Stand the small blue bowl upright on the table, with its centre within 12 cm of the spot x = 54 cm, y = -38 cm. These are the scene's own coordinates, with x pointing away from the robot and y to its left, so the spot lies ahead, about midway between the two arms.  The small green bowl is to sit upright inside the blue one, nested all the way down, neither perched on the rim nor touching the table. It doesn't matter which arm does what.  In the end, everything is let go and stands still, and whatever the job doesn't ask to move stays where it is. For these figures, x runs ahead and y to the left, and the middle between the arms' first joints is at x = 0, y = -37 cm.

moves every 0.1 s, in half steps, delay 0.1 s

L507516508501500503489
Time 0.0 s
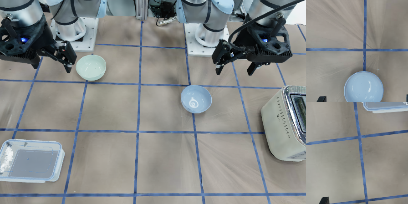C559 R439620345499600503401498511087 L565614340499600494400499499087

L513534518501500503489
L526568536501500507477
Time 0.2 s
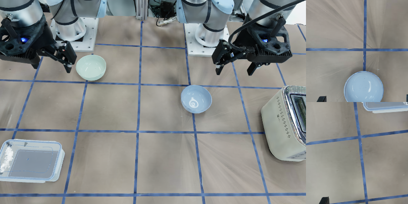C559 R439620345499600503401498511087 L565615340499600495400499499087

L537594551502502510477
L550626569503502515472
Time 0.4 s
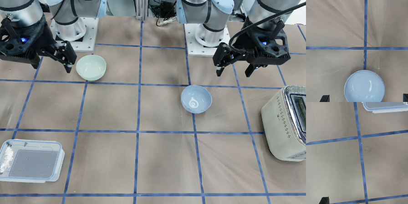C559 R439620345499600503401498511087 L568621343497600495400497499073

L559650581504502518477
L562670589505502521472
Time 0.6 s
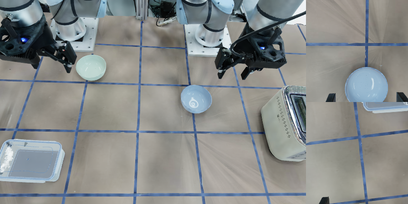C559 R439620345499600503401498511087 L571630348493600496400493499061

L563682592505502521478
L555692590505504521476
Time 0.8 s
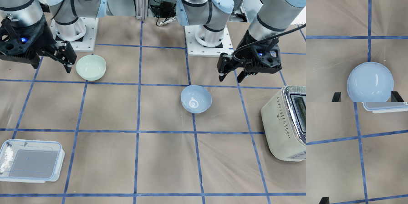C559 R439620345499600503401498511087 L574638352490599497401490499053

L548698584505504521481
L533700571504502518488
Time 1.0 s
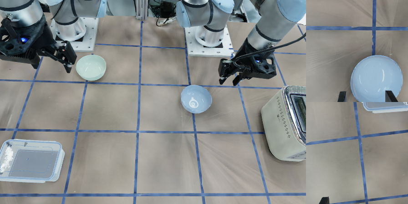C559 R439620345499600503401498511087 L578653358485599499401485500040

L518698559503502515493
L503678542503502511500
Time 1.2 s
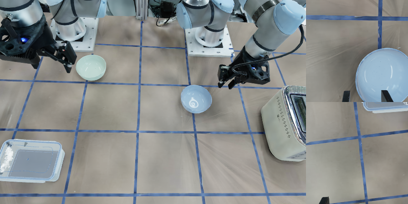C559 R439620345499600503401498511087 L580665362481598500402481501035

L492656528502500505500
L489612517
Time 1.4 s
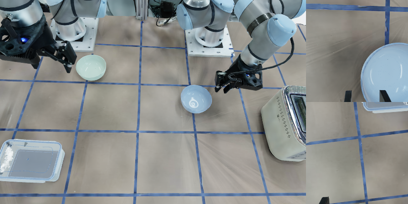C559 R439620345499600503401498511087 L580673364480598500402480501035

L491576509
L493544505
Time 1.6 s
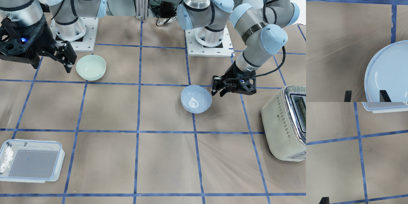C559 R439620345499600503401498511087 L579679364480598500402480500035

L494524503
L496512503
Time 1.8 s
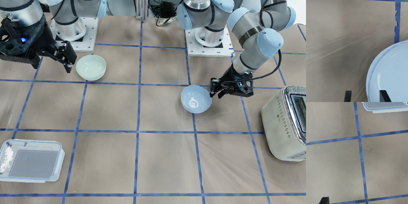C559 R439620345499600503401498511087 L579682365480598500402480500035

L497506501
hold
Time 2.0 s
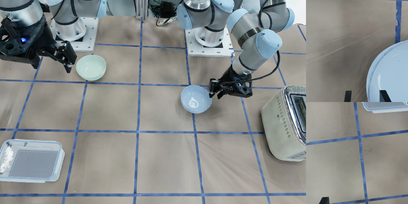C559 R439620345499600503401498511087 L579682365480598500402480500035

hold
hold
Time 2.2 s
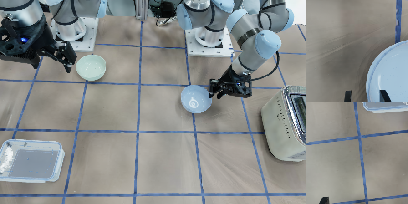C559 R439620345499600503401498511087 L578683365480598500402480500035

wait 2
L496512500
L491524500
L488540498
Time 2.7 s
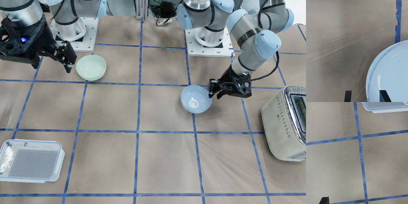C559 R439620345499600503401498511087 L578683365480598500402480500035

L485550499
L487546500500500500482
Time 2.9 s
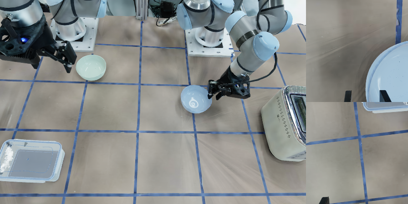C559 R439620345499600503401498511087 L577686365480598500402480500035

L491536500500500500482
L493524501500500500465
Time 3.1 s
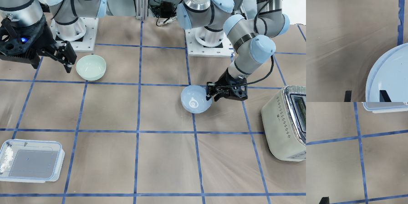C559 R439620345499600503401498511087 L576689365480598500402480500035

L496514500500500500465
L497508501500500500473
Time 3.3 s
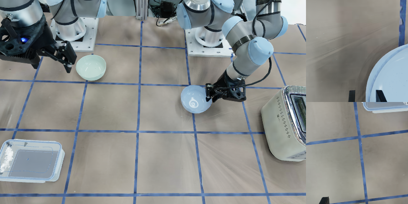C559 R439620345499600503401498511087 L576690365480598500402480500017

L500504500500500500483
L500492500500500500492
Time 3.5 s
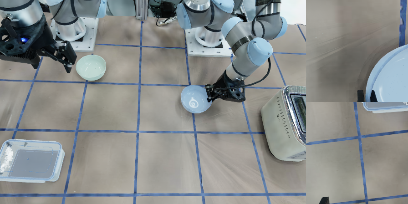C559 R439620345499600503401498511087 L576690365479598500402479500003

L500480500
L494456499
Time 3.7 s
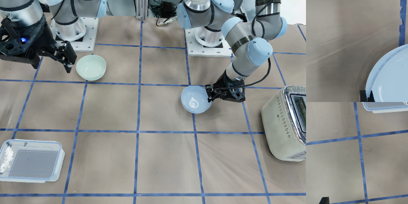C559 R439620345499600503401498511087 L576690365479598500402479500003

L489434494
L472426485
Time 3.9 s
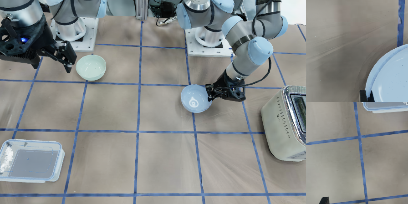C559 R439620345499600503401498511087 L575687365479598501402479500003

L456426477
L458442478
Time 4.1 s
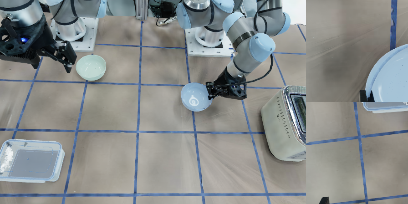C559 R439620345499600503401498511087 L574683364479598501402479500003

L465458481
L475474487
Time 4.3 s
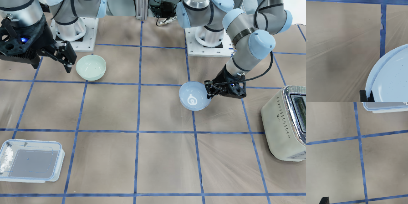C559 R439620345499600503401498511087 L571680363479598501402479500003

L487484491
L494490495
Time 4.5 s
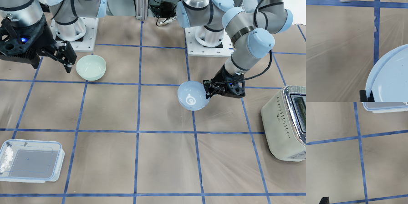C559 R439620345499600503401498511087 L569679362479598501402479500003

L497494496
L499496497
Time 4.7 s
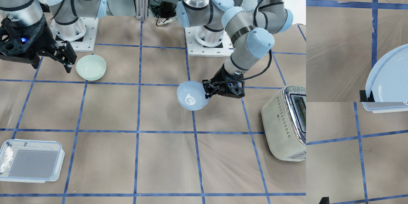C559 R439620345499600503401498511087 L569678362479598500402479500003

L499496497
L501496498
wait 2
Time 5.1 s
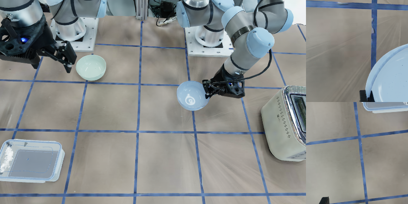C559 R439620345499600503401498511087 L569678362480598500402480500003

hold
hold
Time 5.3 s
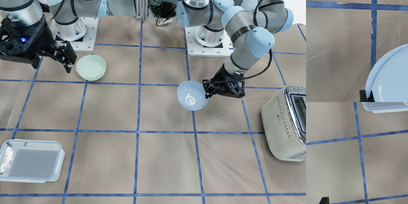C559 R439620345499600503401498511087 L569678361480598500402480500003

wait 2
L482500491
L464500483
L429498467
L398498453
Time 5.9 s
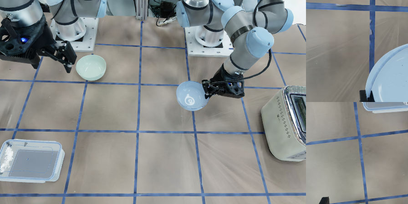C559 R439620345499600503401498511087 L565677360480598500402480500003

L365496438
L340494425
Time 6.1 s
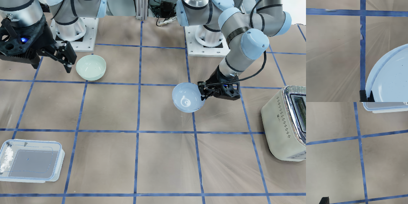C559 R439620345499600503401498511087 L560677357480598500402480500003

L322494418
L312494415
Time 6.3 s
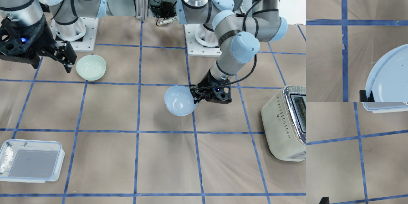C559 R439620345499600503401498511087 L551677352480598500402480500003

L306498414
L304504413
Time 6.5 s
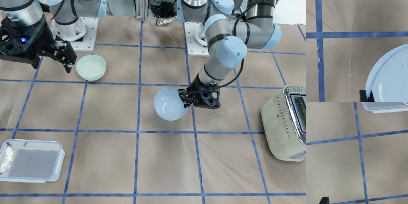C559 R439620345499600503401498511087 L537676346479598500402479500003

L322528422
L340552430
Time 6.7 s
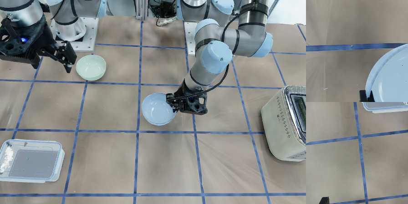C559 R439620345499600503401498511087 L526677340479598500402479500003

L382568449
L418578466
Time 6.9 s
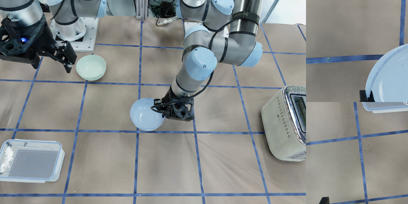C559 R439620345499600503401498511087 L519679337479598500402479500003

L451572481
L473562491
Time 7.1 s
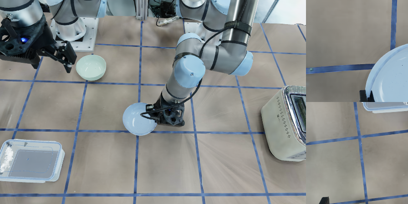C559 R439620345499600503401498511087 L515684336479598500402479500003

L487546495
L494534499
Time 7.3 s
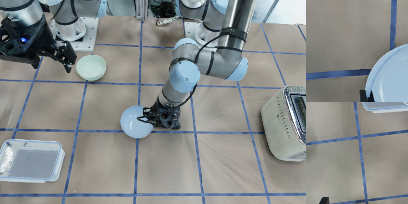C559 R439620345499600503401498511087 L513688335479598500402479500003

L497522501
L498516504
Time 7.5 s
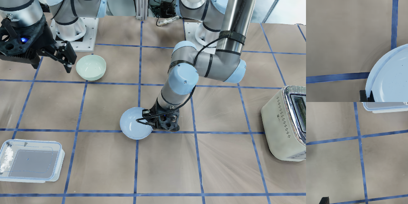C559 R439620345499600503401498511087 L513689335479598500402479500003

L498510504
L498508504
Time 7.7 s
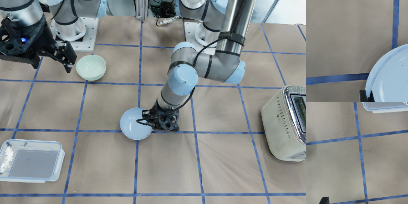C559 R439620345499600503401498511087 L513689335479598500402479500003

L498506504
L498506504
L498506504
L499504502
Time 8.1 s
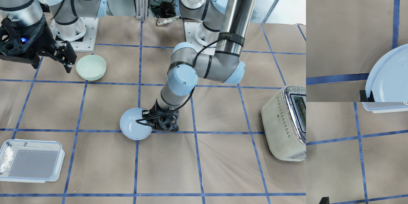C559 R439620345499600503401498511087 L513690335479598500402479500003

hold
hold
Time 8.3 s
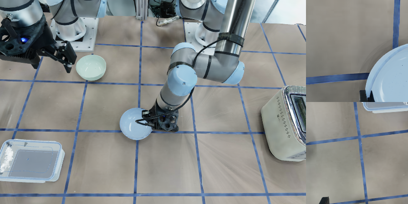C559 R439620345499600503401498511087 L513690335480598500402480500003

hold
hold
R496514516501494498488 L500498500500500500532
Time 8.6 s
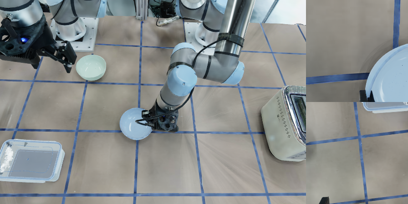C559 R439620345499600503401498511087 L513690335480598500402480500003

R491528534500488496488 L500498500500500500532
R483558568502472492478 L500498500500500500532
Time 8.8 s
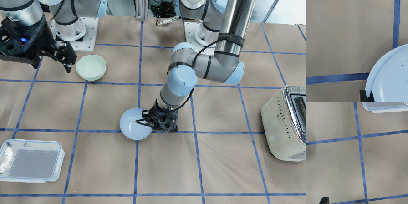C559 R439621346499600503401499510087 L513690335480598500402480500003

R475582595502460488478 L500498500500500500532
R468610625502444483474 L504478500499500502523
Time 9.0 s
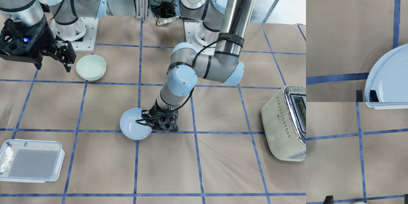C559 R437626352501600504400501501072 L513690335480598500402480500030

R463628648503432481478 L509458500499500502509
R462644663503422477473 L525420500
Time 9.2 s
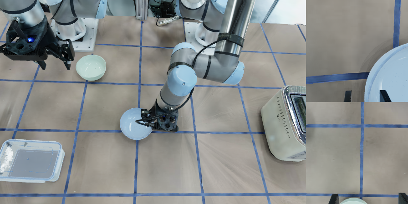C559 R435633360505600505401505488061 L513688335479598500402479500035

R461654669503418477477 L539388498
R465666665503418477477 L570364496
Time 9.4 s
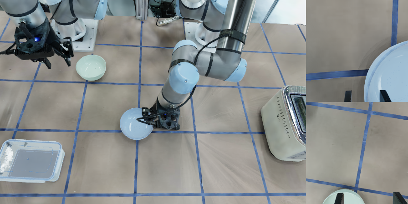C559 R432643370508599507405510471050 L515682335479598500402479500035

R470676660503420477481 L594348497
R483686640504432480489 L619352497
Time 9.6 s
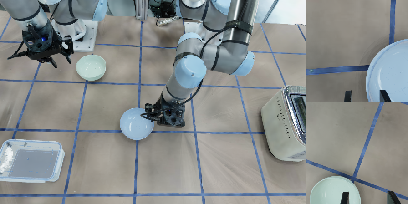C559 R430653380512599509412515456040 L521674335479598500402479500035

R492692622502442483493 L634362498
R502676591502460488500 L630384498
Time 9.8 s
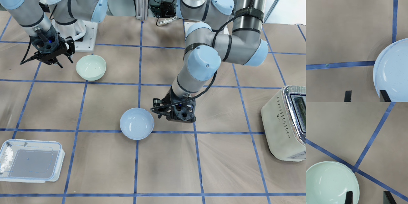C559 R430662386514598511417518447035 L526667335479598500402479500035

R510660566500474491500 L621404498
R510616541500486496500 L589432499
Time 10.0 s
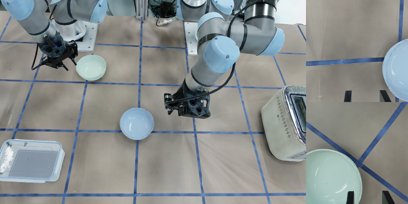C559 R430672391515598513422520440035 L534661335479598500402479500035

R509580525499492497500 L562454499
R506546514 L535472498
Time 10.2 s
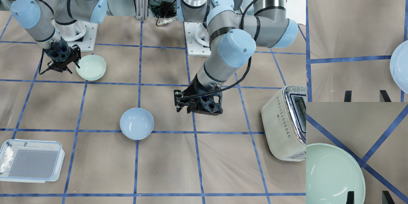C559 R431680394516598513424520438035 L540656335479598500402479500035

R503524508 L519484499
R502512505 L510490498
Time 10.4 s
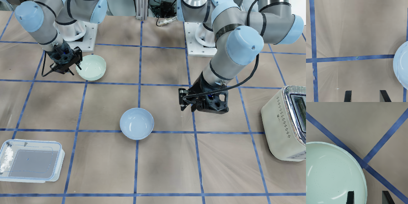C559 R431682394516598513425520438035 L541655335479598500402479500035

R501506503 L505494498
R501504503 L504496497
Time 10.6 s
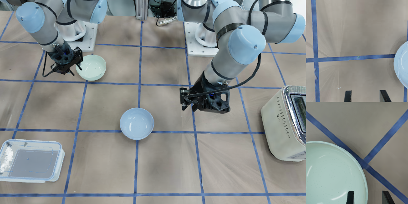C559 R431682394516598513425520437035 L542655335479598500402479500035

L501496498
hold
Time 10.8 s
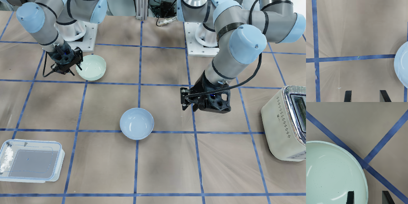C559 R431682394516598513425520437035 L542655335479598500402479500035

hold
hold
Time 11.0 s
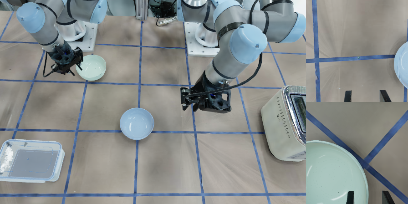C559 R431682394516598513425521437035 L542655335479598500402479500035

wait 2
R501510498
R504522497
R505532498
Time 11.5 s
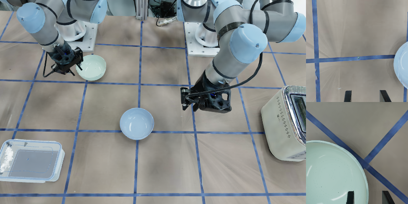C559 R431683394516598513425521437035 L542655335479598500402479500035

R508540502
R508536502502500501482
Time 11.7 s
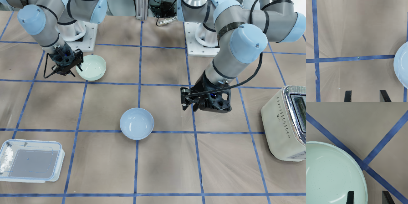C559 R431685394516598513425521438035 L542655335479598500402479500035

R507530504502500501482
R505520503500500500465
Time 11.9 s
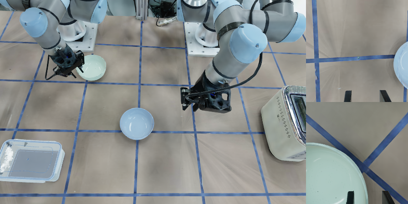C559 R432687394516598513425521438035 L542655335479598500402479500035

R502512501500500500465
R502506501500500500474
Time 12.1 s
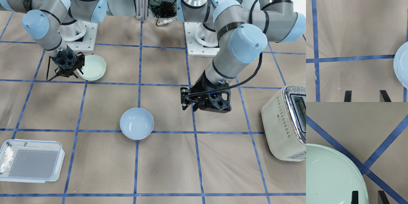C559 R432689395516598513425521438012 L542655335479598500402479500035

R502502501500500500483
R500488500500500500492
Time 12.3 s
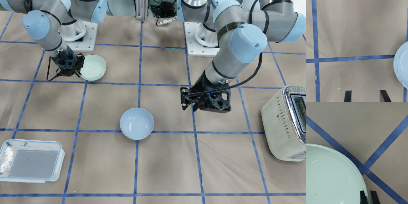C559 R432689395516598513425521438003 L542655335479598500402479500035

R500472500
R504440497
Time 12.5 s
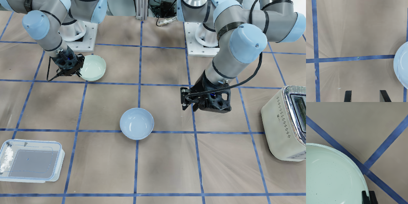C559 R432688395516598513425521438003 L542655335479598500402479500035

R505408491
R518398474
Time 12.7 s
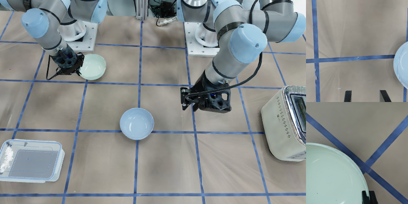C559 R432685395516598513425521438003 L542655335479598500402479500035

R534396457
R533420459
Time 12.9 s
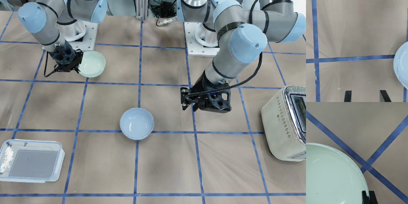C559 R433678393516598513424521438003 L542655335479598500402479500035

R528444465
R519466476
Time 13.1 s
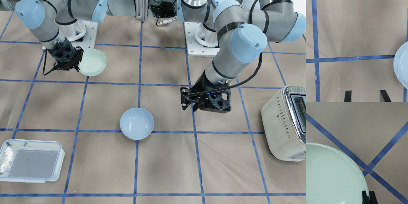C559 R435674390516598513424521438003 L542655335479598500402479500035

R512482486
R506490492
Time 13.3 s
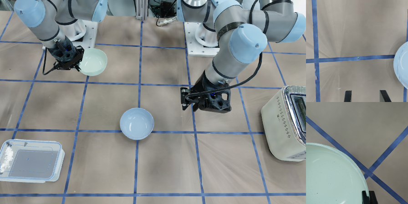C559 R436672389516598513424521438003 L542655335479598500402479500035

R505494496
R502496496
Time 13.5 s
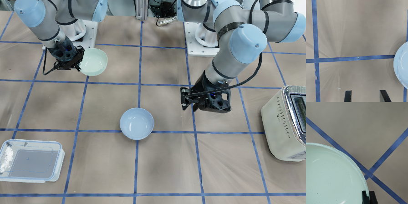C559 R436672389516598513424521438003 L542655335479598500402479500035

hold
hold
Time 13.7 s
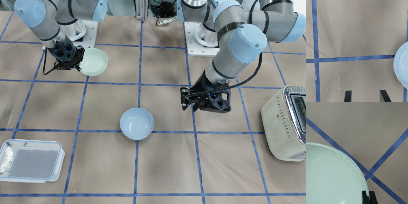C559 R437671389516598513425521438003 L542655335479598500402479500035

hold
hold
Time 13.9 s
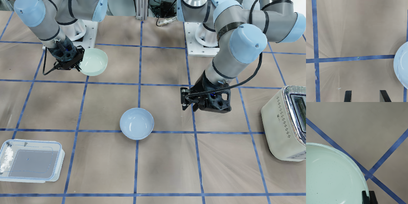C559 R437671388516598513425521438003 L542655335479598500402479500035

hold
R513500484
R527498467
R555496430
R578492399
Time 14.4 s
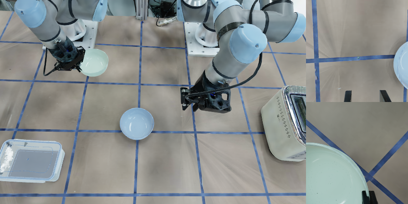C559 R439671386516598513425521438003 L542655335479598500402479500035

R604490367
R620488344
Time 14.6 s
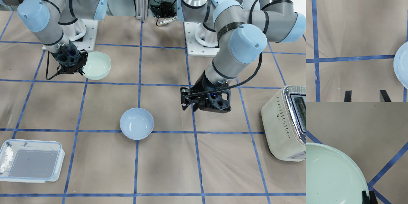C559 R444670379516598513425521438003 L542655335479598500402479500035

R632488330
R640488323
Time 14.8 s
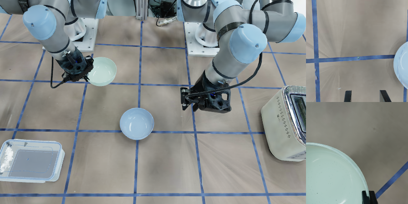C559 R453669367516598513425521438003 L542655335479598500402479500035

R644490320
R645492319
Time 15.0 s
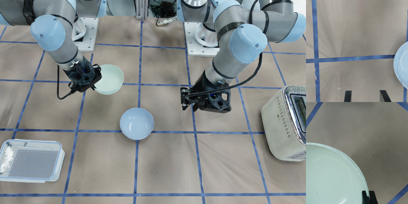C559 R459669359516598513425521438003 L542655335479598500402479500035

R643498322
R640502325
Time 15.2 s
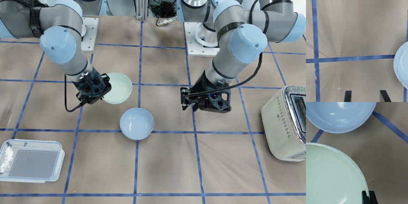C559 R470668345516598513425521438003 L542655335479598500402479500035

R623508348
R606514368
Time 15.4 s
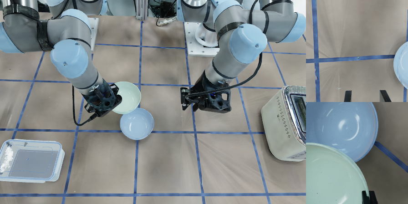C559 R476668337516598513425521438003 L542655335479598500402479500035

R576514407
R550512438
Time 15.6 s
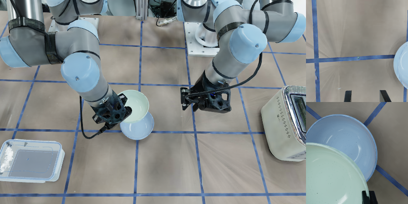C559 R482669330516598513425521438003 L542655335479598500402479500035

R529508466
R516506483
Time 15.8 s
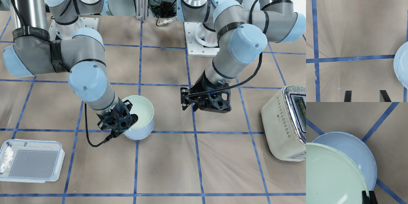C559 R485670326516598513425521438003 L542655335479598500402479500035

R506504492
R504502497
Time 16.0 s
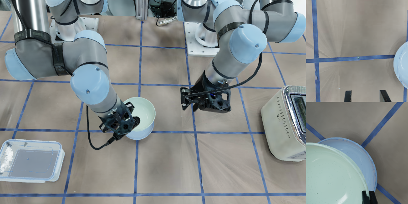C559 R486670325516598513425521438003 L542655335479598500402479500035

hold
hold
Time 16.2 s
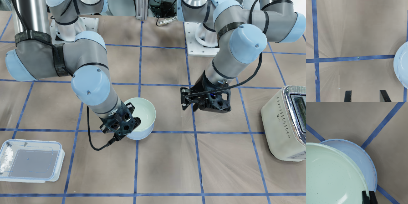C559 R486670325516598513425521438003 L542655335479598500402479500035

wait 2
R498516499
R497532496
R497554496
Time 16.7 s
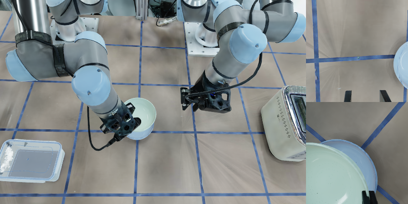C559 R486671325516598513425521438003 L542655335479598500402479500035

R497572496
R497570496
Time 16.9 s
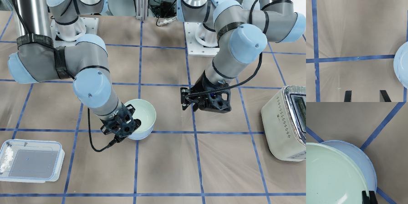C559 R486675325516598513425521438003 L542655335479598500402479500035

R496566498
R496554498
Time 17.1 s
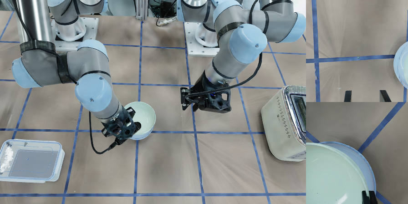C559 R486679325516598513425521438003 L542655335479598500402479500035

R496546500
R496534500
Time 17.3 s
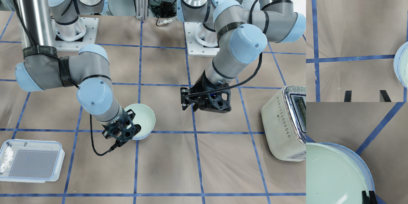C559 R486681325516598513425521438003 L542655335479598500402479500035

R497526501
R497518501
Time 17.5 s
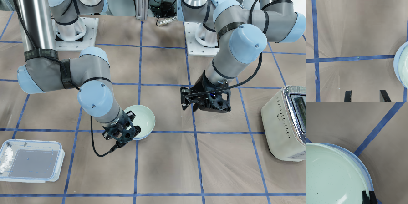C559 R486683325516598513425521438003 L542655335479598500402479500035

R497512501
R497508501
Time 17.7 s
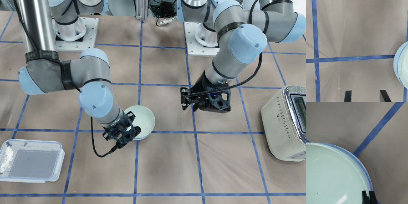C559 R486684325516598513425521438003 L542655335479598500402479500035

R497504501
hold
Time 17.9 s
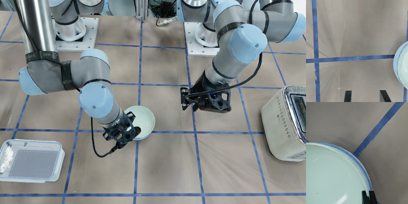C559 R486685325516598513425521438003 L542655335479598500402479500035

hold
hold
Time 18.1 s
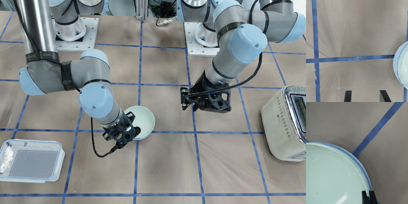C559 R486685325516598513425521438003 L542655335479598500402479500035

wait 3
R501498498500500500532
R501498498500500500532
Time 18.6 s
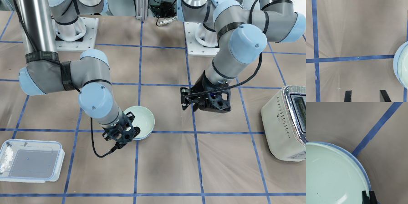C559 R485685325516598513425521438003 L542655335479598500402479500035

R501498498500500500532
R501498498500500500532
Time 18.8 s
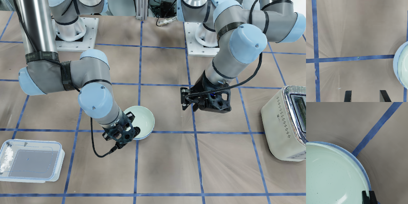C559 R485685325516598513425521438011 L542655335479598500402479500035

R497482496500500500540
R496468495500500500528
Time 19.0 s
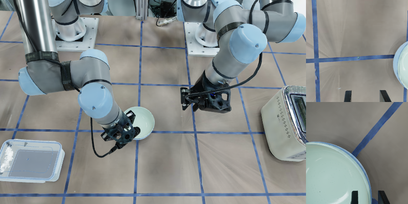C559 R485684325516598513425521438035 L542655335479598500402479500035

R491438491500500500539
R486410488500500500539
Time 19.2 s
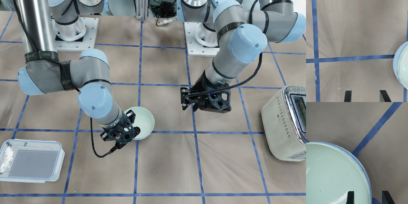C559 R485681324516598514425521438048 L542655335479598500402479500035

R482386484500500500540
R478368482500500500534
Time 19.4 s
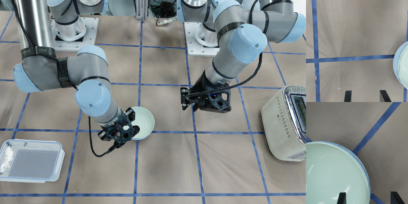C559 R484675323516598514425521438069 L542655335479598500402479500035

R477372483498500499524
R479380484498500499513
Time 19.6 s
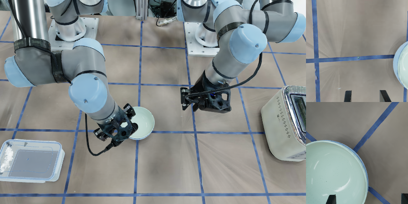C559 R483669322516598514425521438080 L542655335479598500402479500035

R485410490498500499507
R490436493
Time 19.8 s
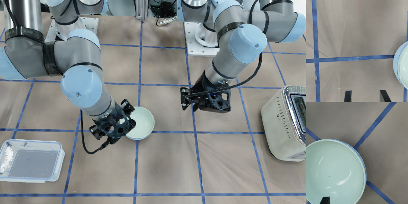C559 R482662321516598514425521438087 L542655335479598500402479500035

R496462495
R496478498
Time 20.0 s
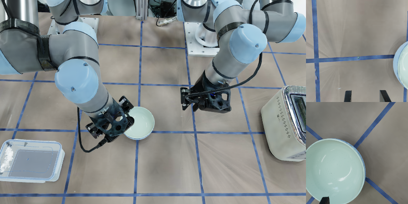C559 R481659321516598513425521438087 L542655335479598500402479500035

R498488499
R498492499
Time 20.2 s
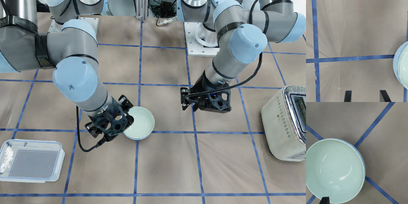C559 R481658321516598513425521438087 L542655335479598500402479500035

R500496500
hold
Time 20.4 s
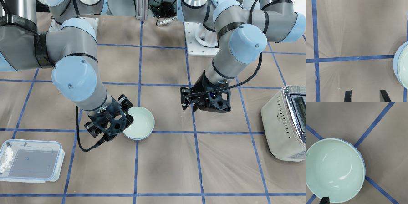C559 R481658321516598513425521438087 L542655335479598500402479500035

hold
hold
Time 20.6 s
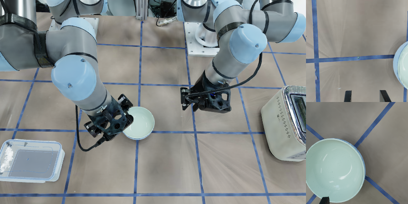C559 R481657321516598513425521438087 L542655335479598500402479500035

hold
hold
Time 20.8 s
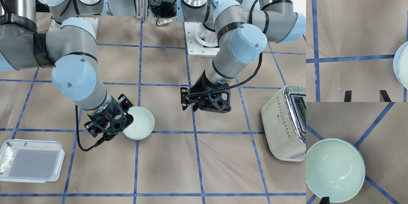C559 R481657321516598513425521438087 L542655335479598500402479500035

hold
hold
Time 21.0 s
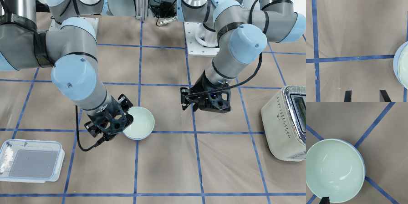C559 R481657321516598513425521438087 L542655335479598500402479500035

hold
hold
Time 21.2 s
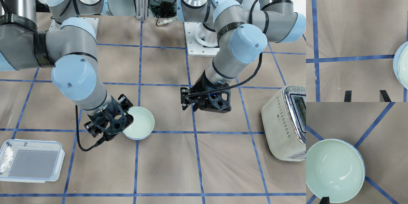C559 R481657321516598513425521438087 L542655335479598500402479500035

hold
hold
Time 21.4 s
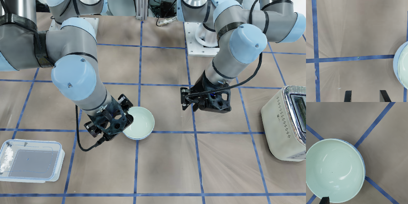C559 R481657321516598513425521438087 L542655335479598500402479500035

hold
hold
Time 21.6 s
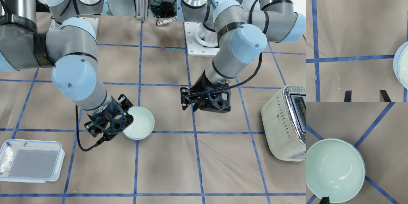C559 R481657321516598513425521438087 L542655335479598500402479500035

done
